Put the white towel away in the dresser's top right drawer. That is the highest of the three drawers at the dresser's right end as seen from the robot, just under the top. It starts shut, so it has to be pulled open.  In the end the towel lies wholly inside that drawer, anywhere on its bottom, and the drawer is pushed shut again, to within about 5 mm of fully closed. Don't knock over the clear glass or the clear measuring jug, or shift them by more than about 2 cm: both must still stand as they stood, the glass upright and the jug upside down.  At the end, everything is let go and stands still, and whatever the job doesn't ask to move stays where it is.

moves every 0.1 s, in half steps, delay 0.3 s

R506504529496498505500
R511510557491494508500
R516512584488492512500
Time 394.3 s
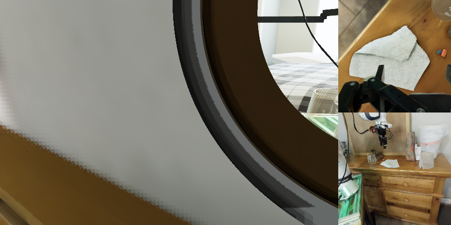C515 R516498355504599486503486401087e621391394

R517508571488494512500
R521504574488492514500
R524504574486492515500
R524506583484490516500
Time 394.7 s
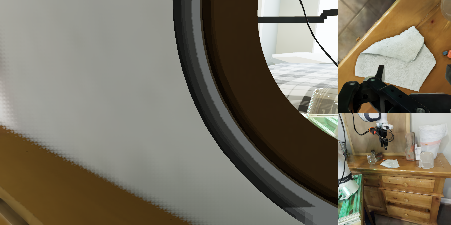C515 R517500362503599484505484401087e623391395

R521502567485494514500
R520504568486492515500
R519504570484492516500
R519508582484490516500
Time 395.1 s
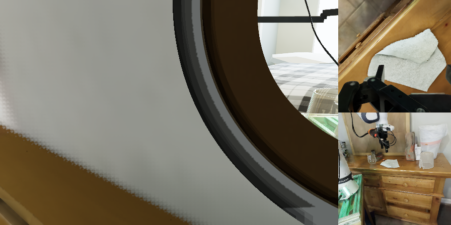C515 R519502374499598479510479403087e630393398

R516504565486494515500
R514510566486492515500
R512514570485490518500
R511520580484490519500
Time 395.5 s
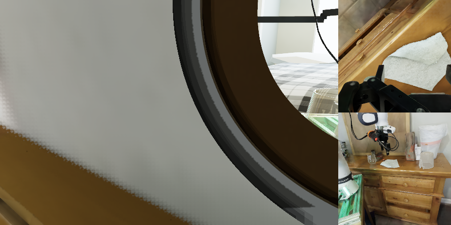C515 R522504385495596473515474405087e635394400

R509516565487492517500
R503526563487492517500
R498534562485490518500
R494546571484488519500
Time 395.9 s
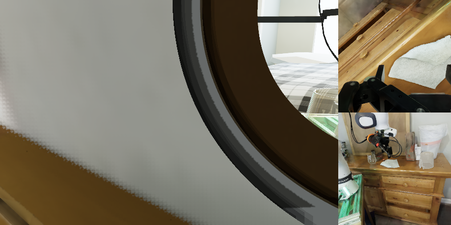C515 R523507396490593466521469407087e637395402

R494540555486490515500
R483550550486490515500
R473558544486488515500
R466570548484488516500
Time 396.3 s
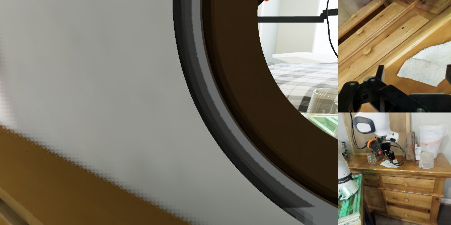C515 R524511406484590459528464411087e635395406

R470558544488490512500
R463564543490490511500e359482515
R456570540491488512500e334486499
R449582540490488515500
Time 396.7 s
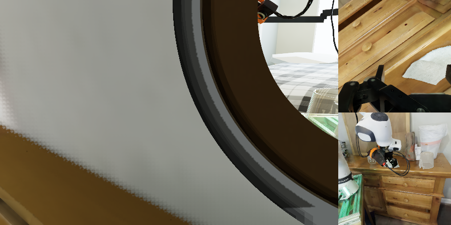C515 R523519411479584450535459416087e626393411

R459570536493488509500
R458576535495488508500
R450578530493486509500
R447588527491486512500
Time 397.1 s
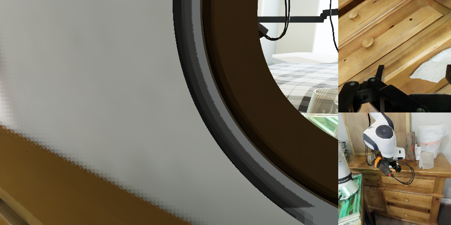C515 R519529414474578443541456420087e608392412

R456576529496488509500
R456584529496488509500
R453586526493488511500
R446590523489488513500
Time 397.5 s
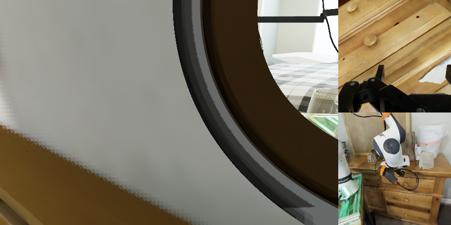C515 R514538416473574438547454425087e583394406

R457574521490492511500
R456580520490492511500
R450582518488490514500
R445582517487490517500
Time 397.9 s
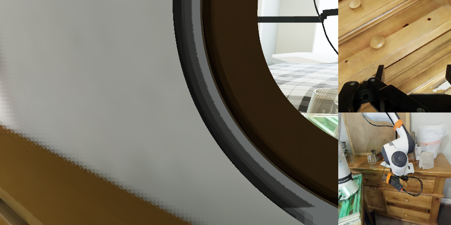C515 R509549418473570434552453429087e562404402

R452570517488492514500
R458566516489494513500
R459556513491494512500
R460548510491494512500
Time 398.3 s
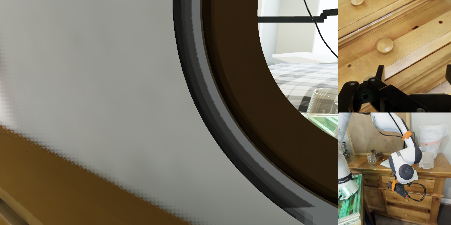C515 R505560419473566430558452433087e548416404

R462540511491496512500
R466532509493498511500e477546535
R470526509493498511500
R472520508493498511500
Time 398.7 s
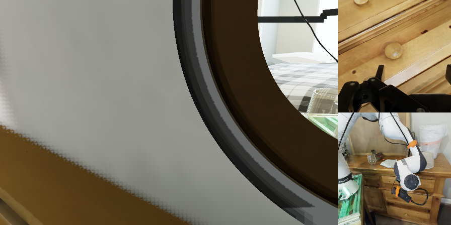C515 R501568421474562426561452437087e541425408

R472516508493500511500
R474516507495500510500
R475516506495500510500
R477512504495500508500
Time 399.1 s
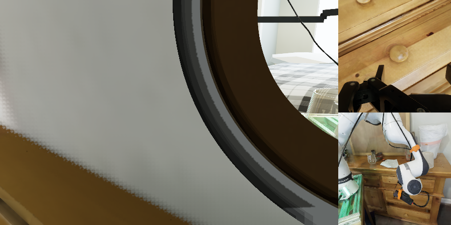C515 R499573421474560425563452439087e538431411

R480506505495500508500
R481500504495502508500
R483498503495502508500
R483496503495502508500
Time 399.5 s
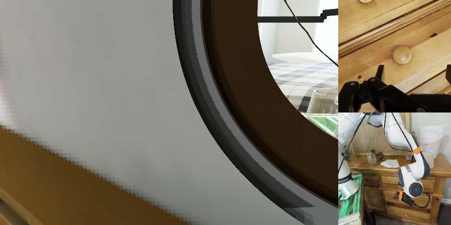C515 R498575421474559424564452441087e537433412

R483496503497502507500
R486498504497502507500
R492498502
hold
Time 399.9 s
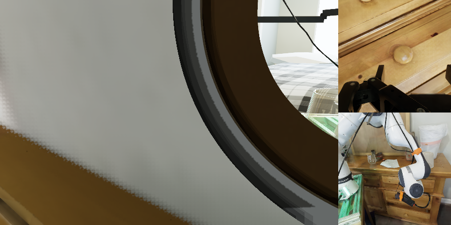C515 R497575422473558423565452441087e537434413

hold
hold
hold
hold
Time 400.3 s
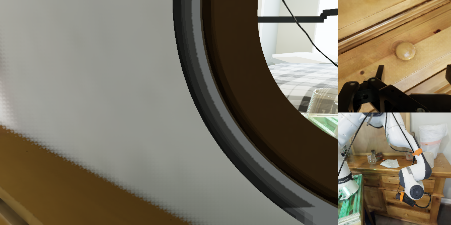C515 R496575422471556423566453441087e537435414

hold
R491518477
R484536454
R479550438
R479562431505498497493
R478568429507498496493
R480562440507498496495
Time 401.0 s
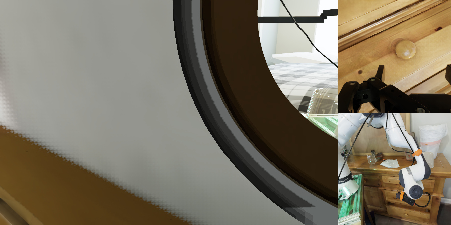C515 R494576418470555422566453441087e536436413

R482556448505498497495
R482552455506498499495
R486542469506498499491
R491534477506498499495
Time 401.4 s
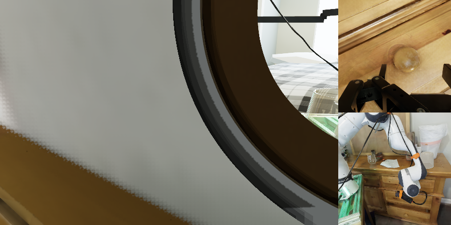C515 R490584407470555422566452442079e533441409

R496526489506498499490
R498518497506500499500
R499514503508500498460
R502512503508500498460
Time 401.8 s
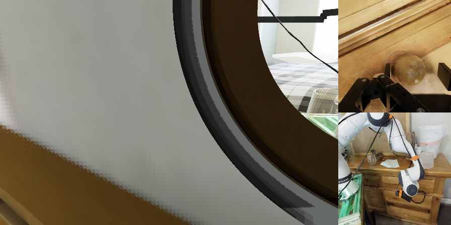C515 R488589401471554421566452442069e531444407

R502510503506500499460e502496499
R507508496503498498460e502496499
R517506501502496496460
R525506511502496496460
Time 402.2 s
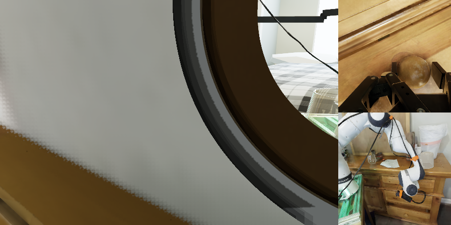C515 R487590401470555422566453441050e531445407

R546506533502496496460
R565506554
R578506567
R594506586
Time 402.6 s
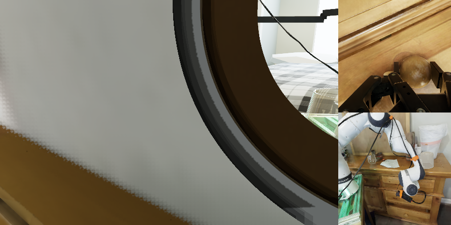C515 R487591402470556423565453441047e531445407

R605506598502496496490
R611506603504496495490
R595506585504496495490
R594506583504496495490
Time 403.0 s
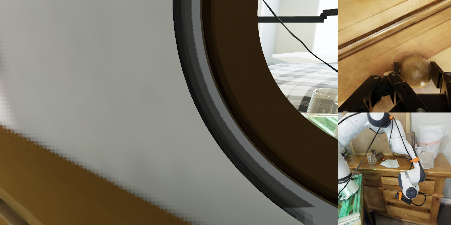C515 R491590407469555422566453441047e531445411

R594506583506496494490
R600504589506496494490
R588504576506496494490e515500545
R589504577506496494490e516500546
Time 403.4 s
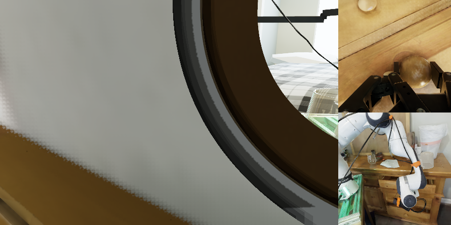C515 R500590417468554422566453441047e533446417

R585504572506496494490
R583504569506494494490
R579504565506494494490
R569504552504494495490
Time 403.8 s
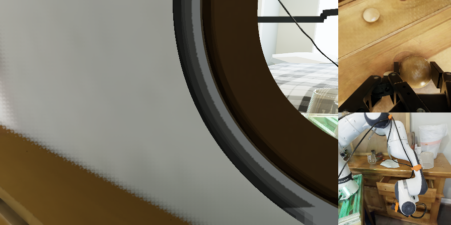C515 R507591425468554422565453441047e534447422

R563504546504494495490
R560504541504494495490
R557504540503494493490
R556504539503494493490
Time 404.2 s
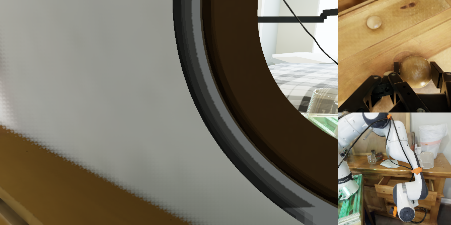C515 R513591431468555423565454440047e535447426

R556504539503494493490
R556504539503494493490
R556504539503494493490
R553504534503494493490
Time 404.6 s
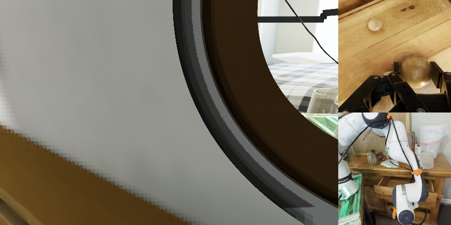C515 R515591433468555423565454440047e536448428

R549504531503494493490e510500520
R547504528503494493527e509498518
R546504526503494493527
R542504524503494493527
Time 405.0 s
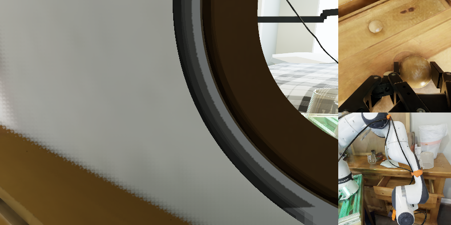C515 R516591435468555423565454440047e536448429

R535502519502494496520
R518500510503496498512
R504498502
R495498496
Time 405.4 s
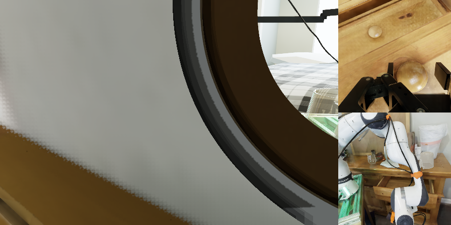C515 R521591438470556423565453440066e537449431

R494496494
R494496494
R495496496
R497496499
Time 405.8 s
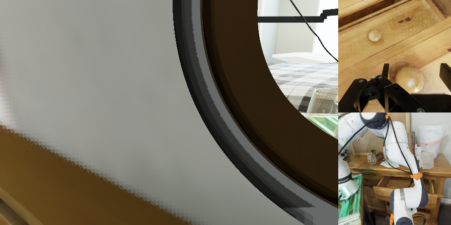C515 R523592439471557423566453441074e537449432

R498496501
R499496503
R501496502
R501496502
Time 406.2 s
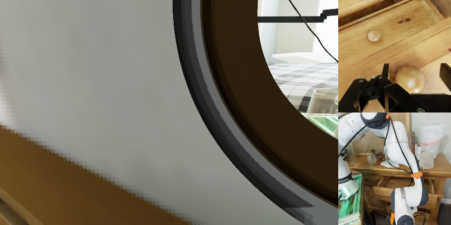C515 R522592438472557423566454441074e537449431

R509454518
R515410533502500499500
R519368519511494498500
R513340495521490499500
R506330456528484500500e582304395
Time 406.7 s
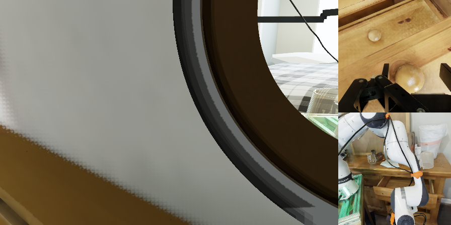C515 R523590440472558423567454441074e538446430

R505332427534480498500e615290377
R502378429525486499495
R505378427526488501495
R514376433531486500500
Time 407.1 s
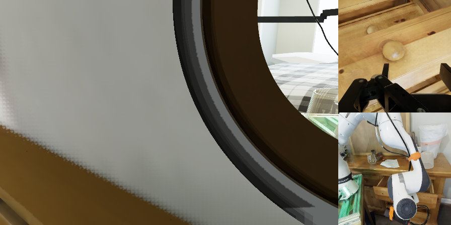C515 R526571444478566429571460441074e544428423

R519360435535484500500
R510342427537482503500
R497374432521490508495
R478362420520490518495e804442560
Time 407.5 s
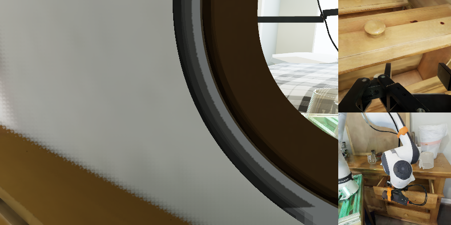C515 R527554436488579439576468444068e561407410

R473348420521488520500
R474346413531486516500
R477380435524492516500
R478388432526492512500
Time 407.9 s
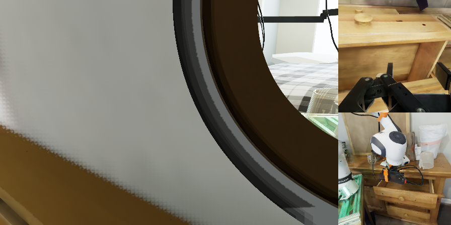C515 R530538429499588453582474449063e593393409

R478418436526492505495
R475434431528490500495
R471446429526490496500
R481466449517492494500
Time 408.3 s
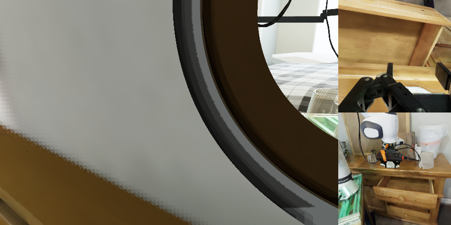C515 R525520418495594465587487453063e623392411

R474478448516494492500
R463482445516494492500
R449482435516494492500
R455488448514494492500
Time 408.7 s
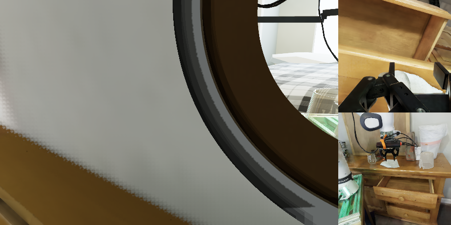C515 R520512407495597477590495457058e629393408

R447500448514496492494
R440510447514496492494
R431514439514496492500
R439514448512498493500
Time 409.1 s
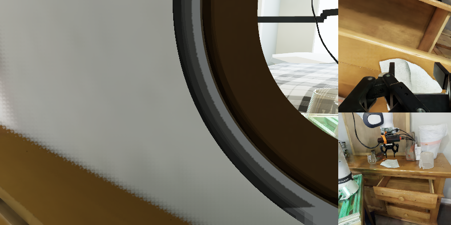C515 R515508398495598483592498461058e626392407

R435518446512498493500
R428520443514498492500
R425520438514496492500
R434520444512498493500
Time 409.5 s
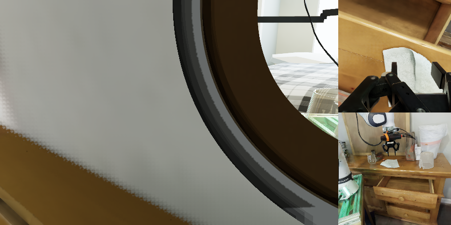C515 R509509390497599488593499464052e618391404

R439520448510498494495
R444520457510500494495
R450518463509500495500
R455516464509500495500
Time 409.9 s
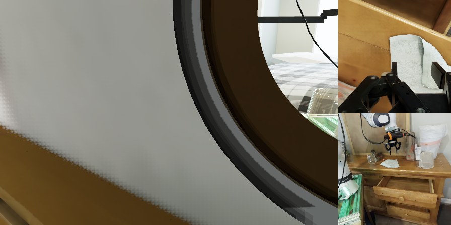C515 R501510382498600493594500467052e608390401

R461516470507500496500
R467514473507500496500
R471514475506502494500
R474514476504502495500
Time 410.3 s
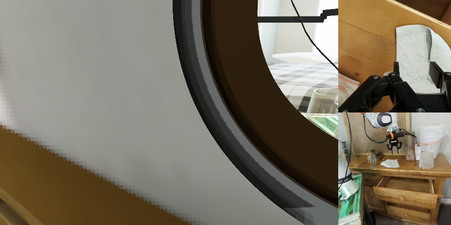C515 R496511377498600496595501468047e601390398

R475514478504502495500
R477514477506502494500
R480512482504502495500
R484512484504502495500
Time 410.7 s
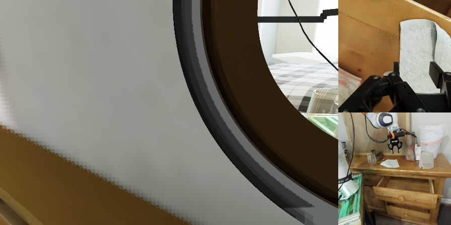C515 R493511375498600498595501469047e598390397

R488512488503502493500
R490512492503502493500
R492512491503502493500
R492510491503502493500
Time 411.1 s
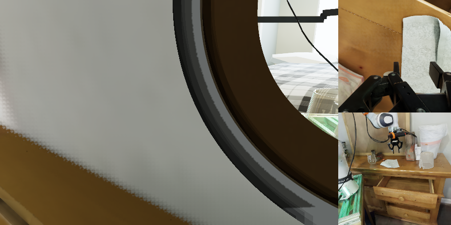C515 R491511373498600499595502469047e596390396

R495510491503502493500
R497506495
R499504498
hold
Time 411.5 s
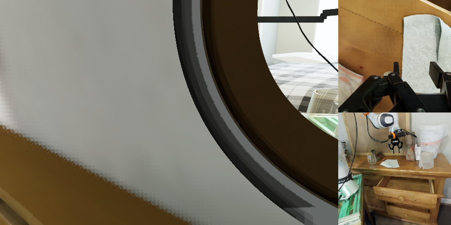C515 R490512372499600499595501469047e594391395

hold
R503496501
R503496501
R503496501
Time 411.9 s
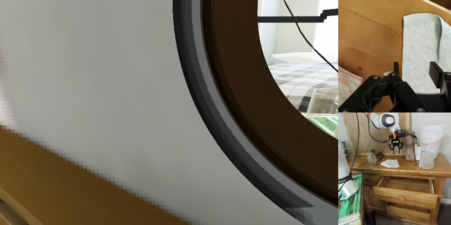C515 R490513372501600500595499468047e591391394

R503498501
R503498501
R503498501
R503498501
R503528501499502503500
R502558503
R500586504499504503500
R498586504
R495592503
R492586502
R492580502
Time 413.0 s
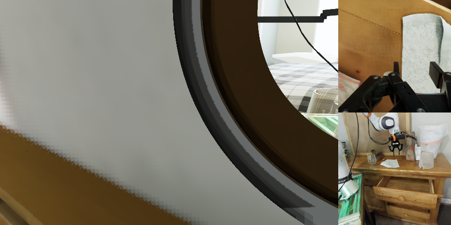C515 R490518372501600500595499468047e589392394

R492572502
R492562502
R492552502
R494538501
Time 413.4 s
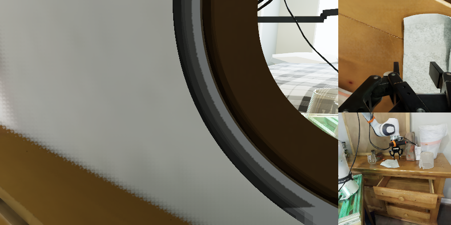C515 R491529372501600501595499468047e583394392

R494532501
R494528501
R494530501
R497532502
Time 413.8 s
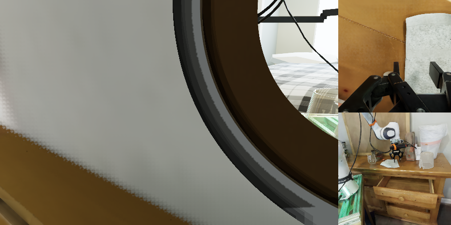C515 R490535372501600502595499468047e578395390

R497530502
R497528502497504502495
R497524502497504502495
R496520500497504502460
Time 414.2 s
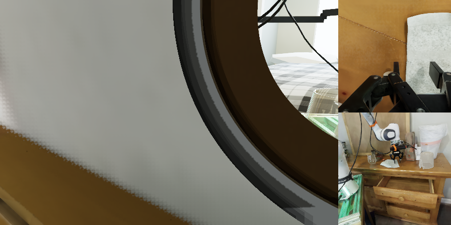C515 R490538372501600502595500468047e576396389

R496516500497504502460
R494514501497504502461
R494512501497504502470
R494512501497504502479
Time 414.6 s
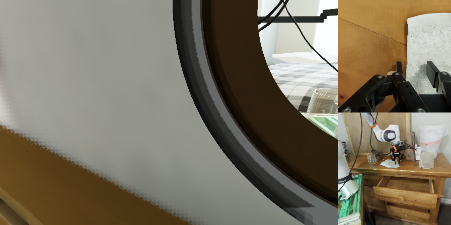C515 R490540372501600502595499468035e575397389

R496512500497504502488
R497510499497502502492
R499506498498500501492
R502504499498498501492
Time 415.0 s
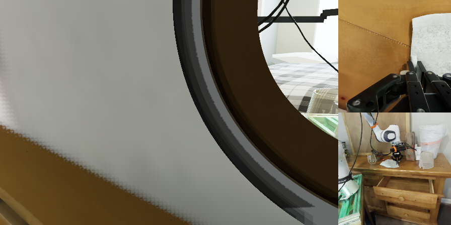C515 R490540373501600501594500467008e575397389

R503504498
R503504498
R504502500
R504502500
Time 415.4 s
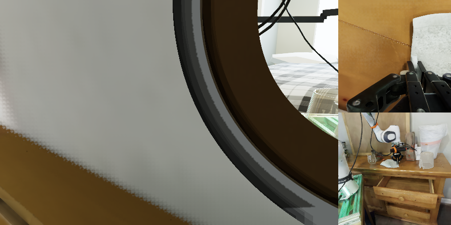C515 R489541372500600500594500465008e574397389

R504502500
R504502500
R504502500
R504502500
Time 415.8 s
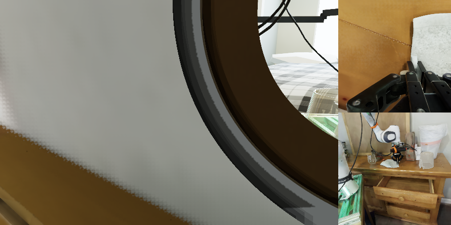C515 R489541372500600500594500466008e574397389

R504474500
R504444500
R512402497
R521362497
R527332495
R531318498
R526362505
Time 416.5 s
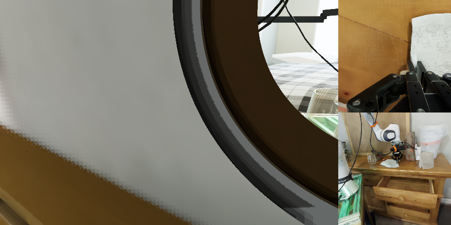C515 R489537372500600500594500466008e578396390

R533368513504506500492
R540370520506508499492
R563372539507516496492
R583370557507522496492
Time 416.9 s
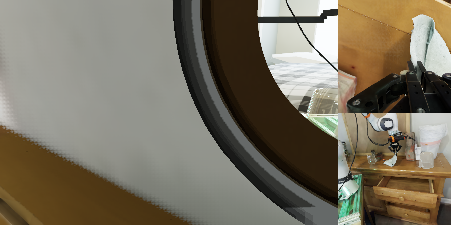C515 R492516369500600497595499468008e593391395

R591396574507528496492
R595426585507530496492
R596454589507530496492
R596470589507532496492
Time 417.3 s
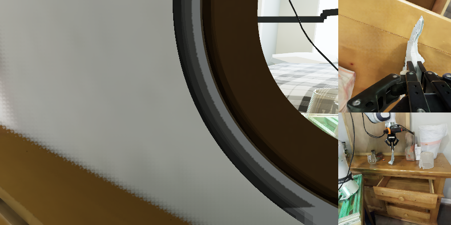C515 R500500371502600495593496463008e606390400

R595476588508532498492
R591478585508530498492
R573478571509524499492
R564478564509522499492e586526500
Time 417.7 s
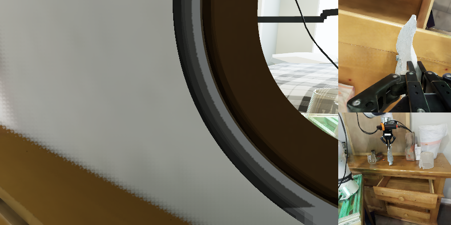C515 R512495380505600493587492452008e620391405

R554480559509520499492e574524495
R550480556511520498492
R545482552511518498492
R539482546511516498492
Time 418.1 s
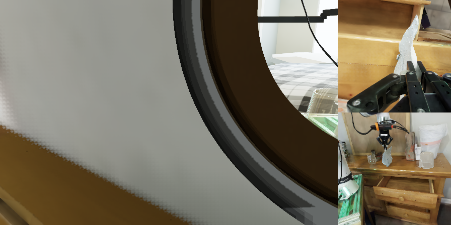C515 R521494387506599491582490444008e631394407

R535482542511514498492
R532482541511514498492
R532482541511514498492
R530484543511514498492
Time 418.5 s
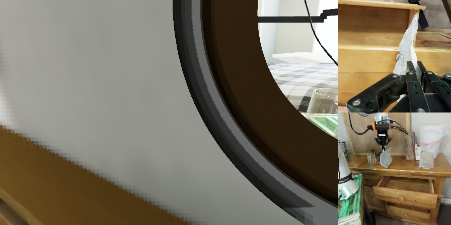C515 R526494390506599490579489440008e637396407

R530484543511514498492
R525484538512512500492
R519484535512510500492
R517484532512510500492
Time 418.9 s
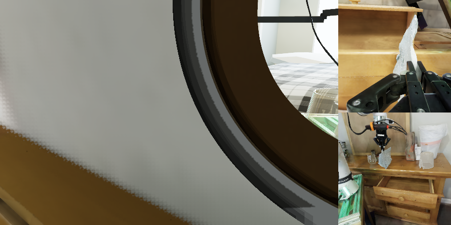C515 R528493392507599489577488438008e640397407

R515484533513508499492
R513486534512508497492
R512486532512508497492
R509486527509508499492
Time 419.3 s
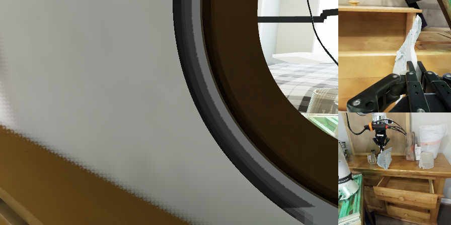C515 R529493392506599489577488437008e642398406

R506486517507504500492
R502490508
R499494503
hold
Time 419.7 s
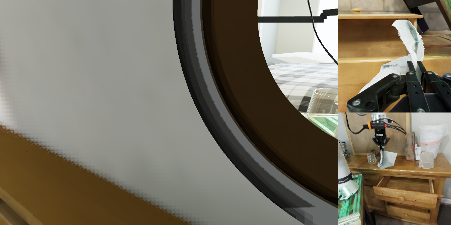C515 R531492396507599493574490434008e643398406

hold
R497502499
hold
hold
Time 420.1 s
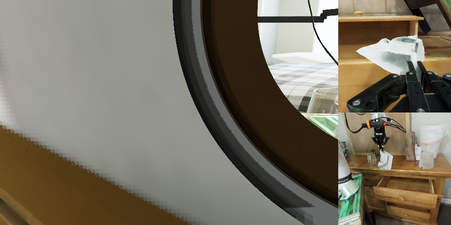C515 R531491397506600494574492433008e645399406

hold
hold
hold
R497530499496500500492
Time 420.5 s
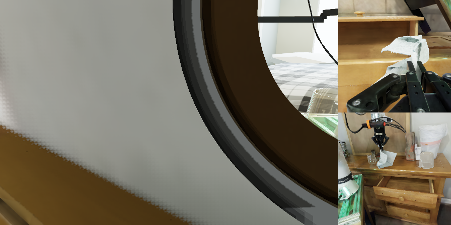C515 R531491396506600494574492434008e645399406

R499560498489502502492
R499588498485502502492
R500578496486500504492
R501584495483500503492
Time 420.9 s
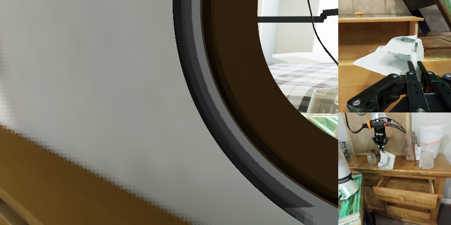C515 R531492397507600495574491433008e643398406

R499586491480500505492
R500596488478500506492
R502576487480498505492
R502578485480498505492
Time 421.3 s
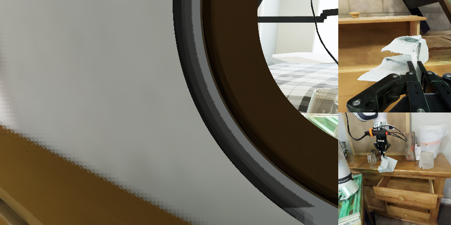C515 R531503398508599491573488432008e639396406

R499582482479500508492
R498594480476500507492
R500576481481500507492
R501580483481500507492
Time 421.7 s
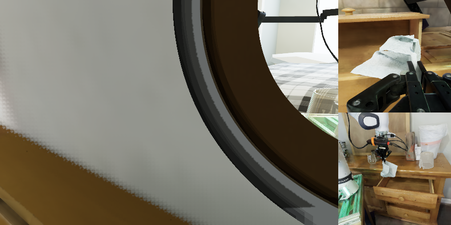C515 R531515399507599485572485433008e632394407

R497584483479502508492
R497594483477502509492
R500576488483502506492
R499582494484502508492
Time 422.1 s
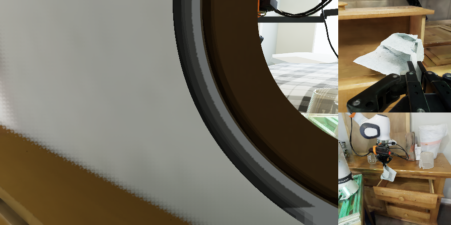C515 R531526398505597478572481433008e623392408

R494586494483502510492
R493596497481504511492
R499578505489502509492
R484580524493502509492e354516413
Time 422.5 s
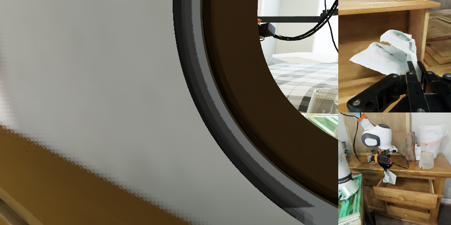C515 R530537396502595467572476434008e609391409

R468580533492502510492
R459590536487504510492e319554371
R445586552489502509492
R432580566493502509492
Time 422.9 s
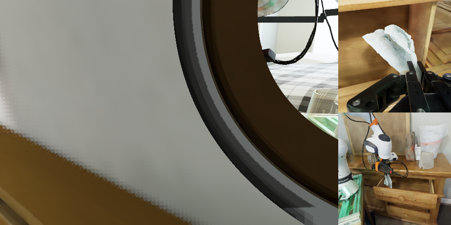C515 R530548394497591458571472435008e592392404

R426570575493502509492
R443550557495502508492
R443546553495502508492
R438544549493504509492
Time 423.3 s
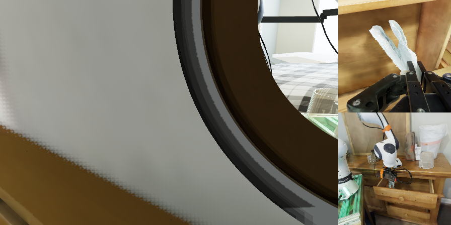C515 R522558398493586450571469436008e570399391

R428544550492506510492
R424554553493506511492
R423562551493506511492
R429566545495504510492
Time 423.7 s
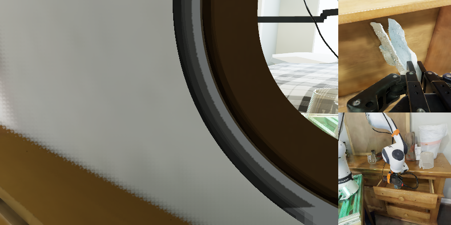C515 R514564405491584447571468437008e556408388

R428574539495504510492
R428578536496504509492
R431576532497504511492
R443560530499504510492e457566526
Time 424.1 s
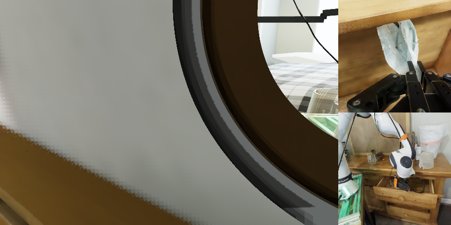C515 R503571410487581443570467437008e545419390

R454544528501502509492e471548525
R466522525501502506492
R472506524502504508492
R478496522502504508531
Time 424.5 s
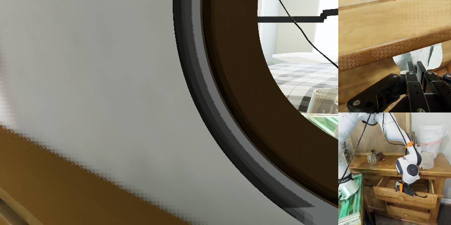C515 R495581413485579441571466438008e537430392

R484492519501504506531
R488490519501504506530
R492488521501504506521
R512456532502504503512
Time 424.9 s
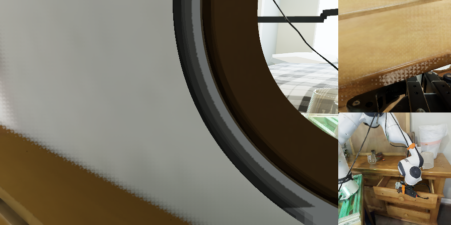C515 R492584414485579440571467438014e535433394

R531422544502504503500
R551390551
R567364546
R585356521496506500500
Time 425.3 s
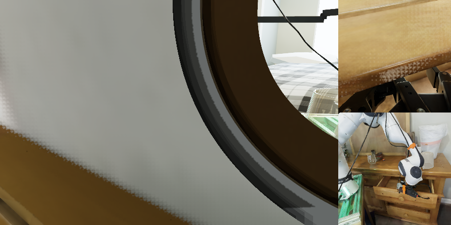C515 R492583416485579441571467438039e536432395

R599360494491506496500
R609372472488506491500
R615380459487506489500e628378523
R585412463490506492500e606406520
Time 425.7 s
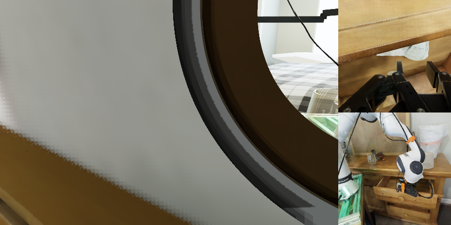C515 R499569424485579441571467438039e542423397

R554438470493506497500
R528462481498506501500
R518478491
R515486498
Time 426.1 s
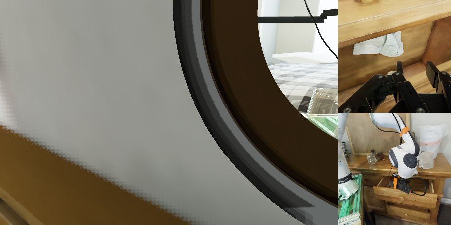C515 R512556421490576436569459441039e553410399

R513488502
R509488499
R506488499
R502492499
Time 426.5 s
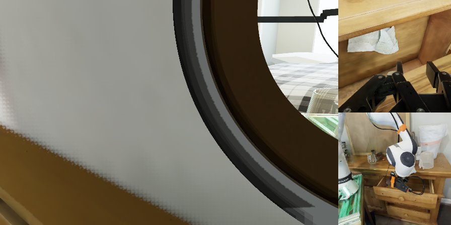C515 R514554419489575435569459440039e557407400

R500496500
hold
hold
R499504503
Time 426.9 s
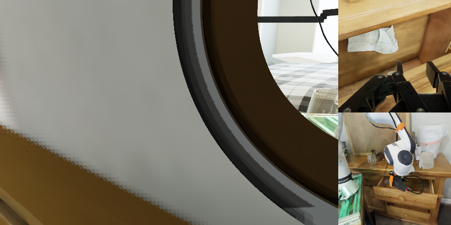C515 R515552419488576436568460439039e560405400

R499504503
R499504503
R499504503
R499504503
R499504503
R499504503
R525514515496502500500
R550524526492504502500
R574530535486506504500
R562522526485504507500
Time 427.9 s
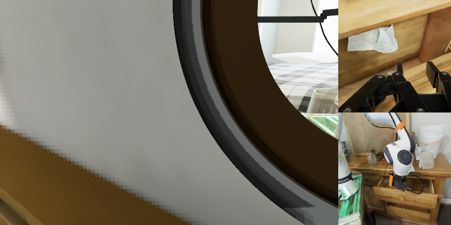C515 R516552419488576436568460439039e560405400

R562526526485504509500
R559530525484506512500
R565538526483506515500
R545532517485506514500
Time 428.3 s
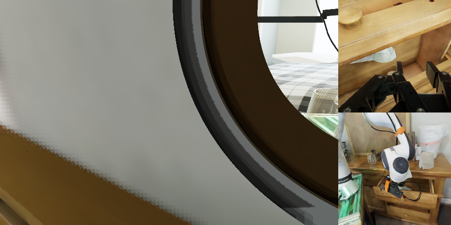C515 R525556423487574434565456438039e557408404

R528552509484508516500
R510570501483508518500
R503588498481510519500e440596578
R496602498483510518500e438610584
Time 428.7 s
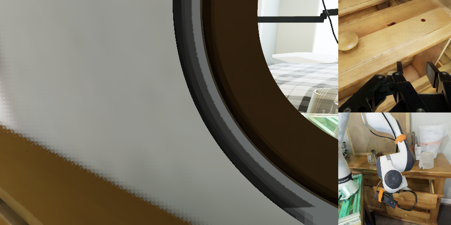C515 R536560428485570430565454440039e552413410

R486610497483510518500
R478610495484510519500
R474584495487508517500
R466560486490506515500
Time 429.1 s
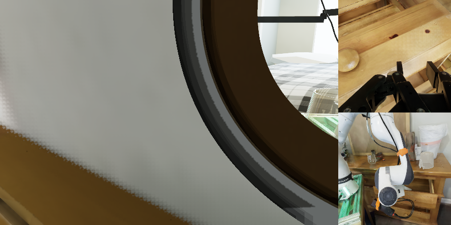C515 R539571427479564426564452440039e545423417

R457536479495504515500e491536524
R449518473497504514500e498512513
R446506469498504513500
R447504471500506512500
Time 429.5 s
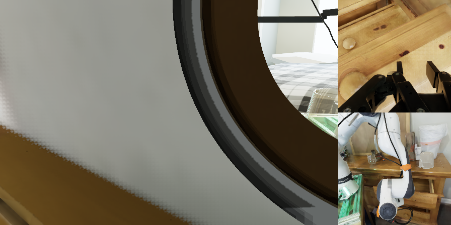C515 R538583426476559423564450442039e540435424

R450502472502508511500
R447500466501508509500
R443496460502508508500
R430492442500508507500
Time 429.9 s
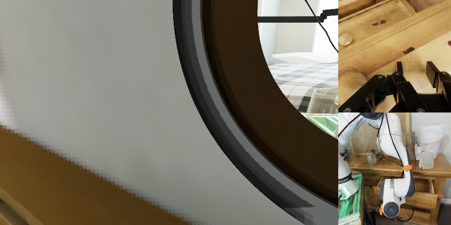C515 R534584421476557422566450443039e539437424

R417490424498508508500
R406488410498508508500e505472469
R398486400498508508500e504470465
R412484415497508507500
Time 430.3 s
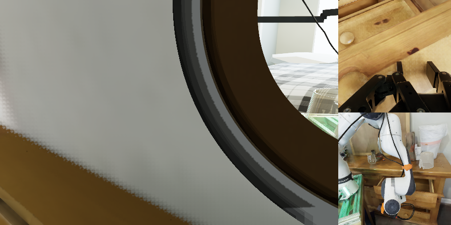C515 R531586419476559423566451443039e538437422

R413482414497508507500
R412482415497508507500
R422482425495508508500
R417482419495508508500
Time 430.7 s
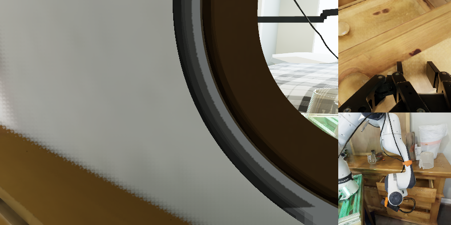C515 R522587409476559423566452442039e537435418

R412482415495508508500
R420482425495508508500
R414482419495508508500
R410482412494508506500
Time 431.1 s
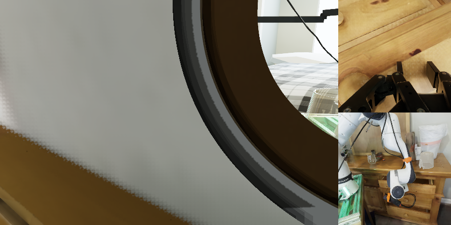C515 R515586402476559423566452442039e537434413

R421482426494508506500
R428482434496508505500
R435482443496508505500
R443482452497508507500
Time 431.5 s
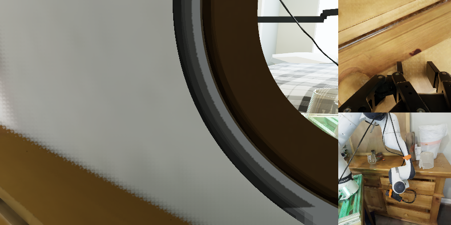C515 R507586393475559423566452442039e536433409

R449482458495508508500
R456484466495508508500
R460484473494508506500
R465484477494508506500
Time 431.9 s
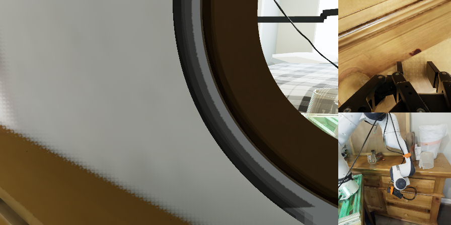C515 R503586388476559423566452442039e536433406

R466484478494508506500
R483476503494508506500
R499470526494508506500
R514464547494508506500
R530444573494506506521
R540422586494506506521
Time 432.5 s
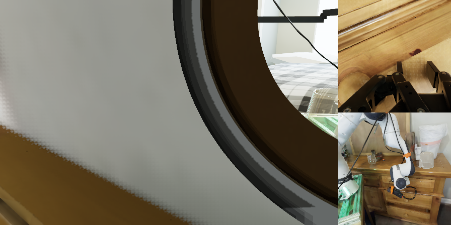C515 R502586388475559423566453442039e536433406

R539404588494506506537
R536394583494506506528
R523414549494504506519e555436537
R511438519494504506511e542454526
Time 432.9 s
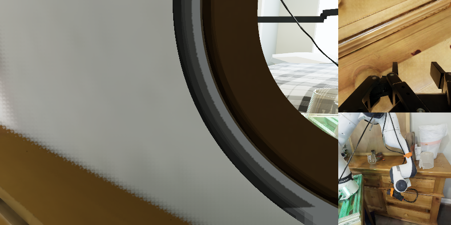C515 R506583399475560424566453441055e538431410

R503460493493502504500
R501476483493502504500
R500482481492502502500
R500484484495502503500
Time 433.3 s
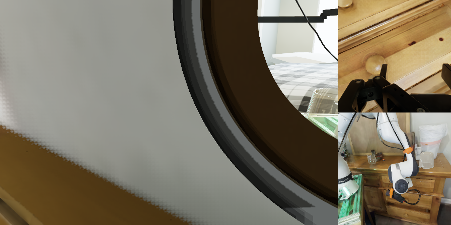C515 R510573409473559424565454440078e544424414

R498484489495502503500
R498486497
R497488502
R499494503
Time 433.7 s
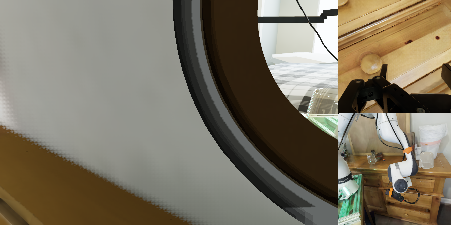C515 R510572407473558423566453441078e544423415

hold
hold
R501504497
R501504497
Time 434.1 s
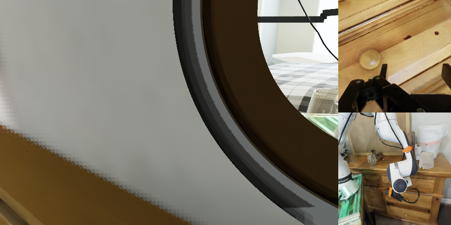C515 R510570407471557423565453441078e546422416

hold
hold
R501504502
R501504502
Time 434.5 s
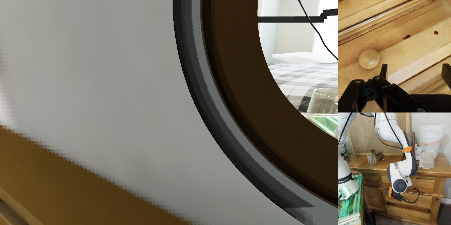C515 R510570407471556423565453441078e546421416

R501504502
R501504502
R501504502
R501504502
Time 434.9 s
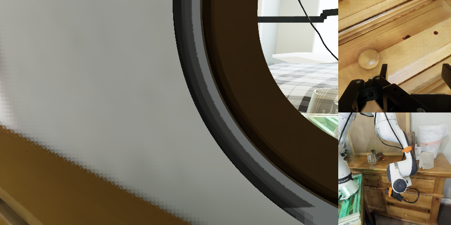C515 R510570407471556423565453441078e546421416

R501504502
R501504502
R501504502
R501504502
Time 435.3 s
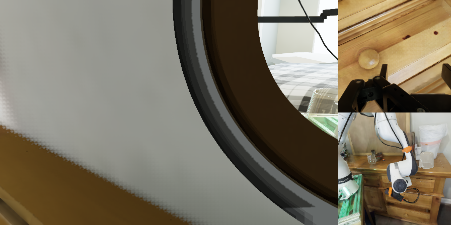C515 R510570407471556423565453441078e546421416

R501504502
hold
hold
hold
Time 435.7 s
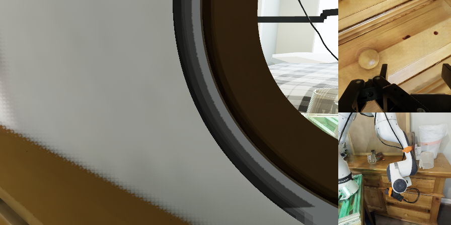C515 R510570407471556423566453441078e546421416

done
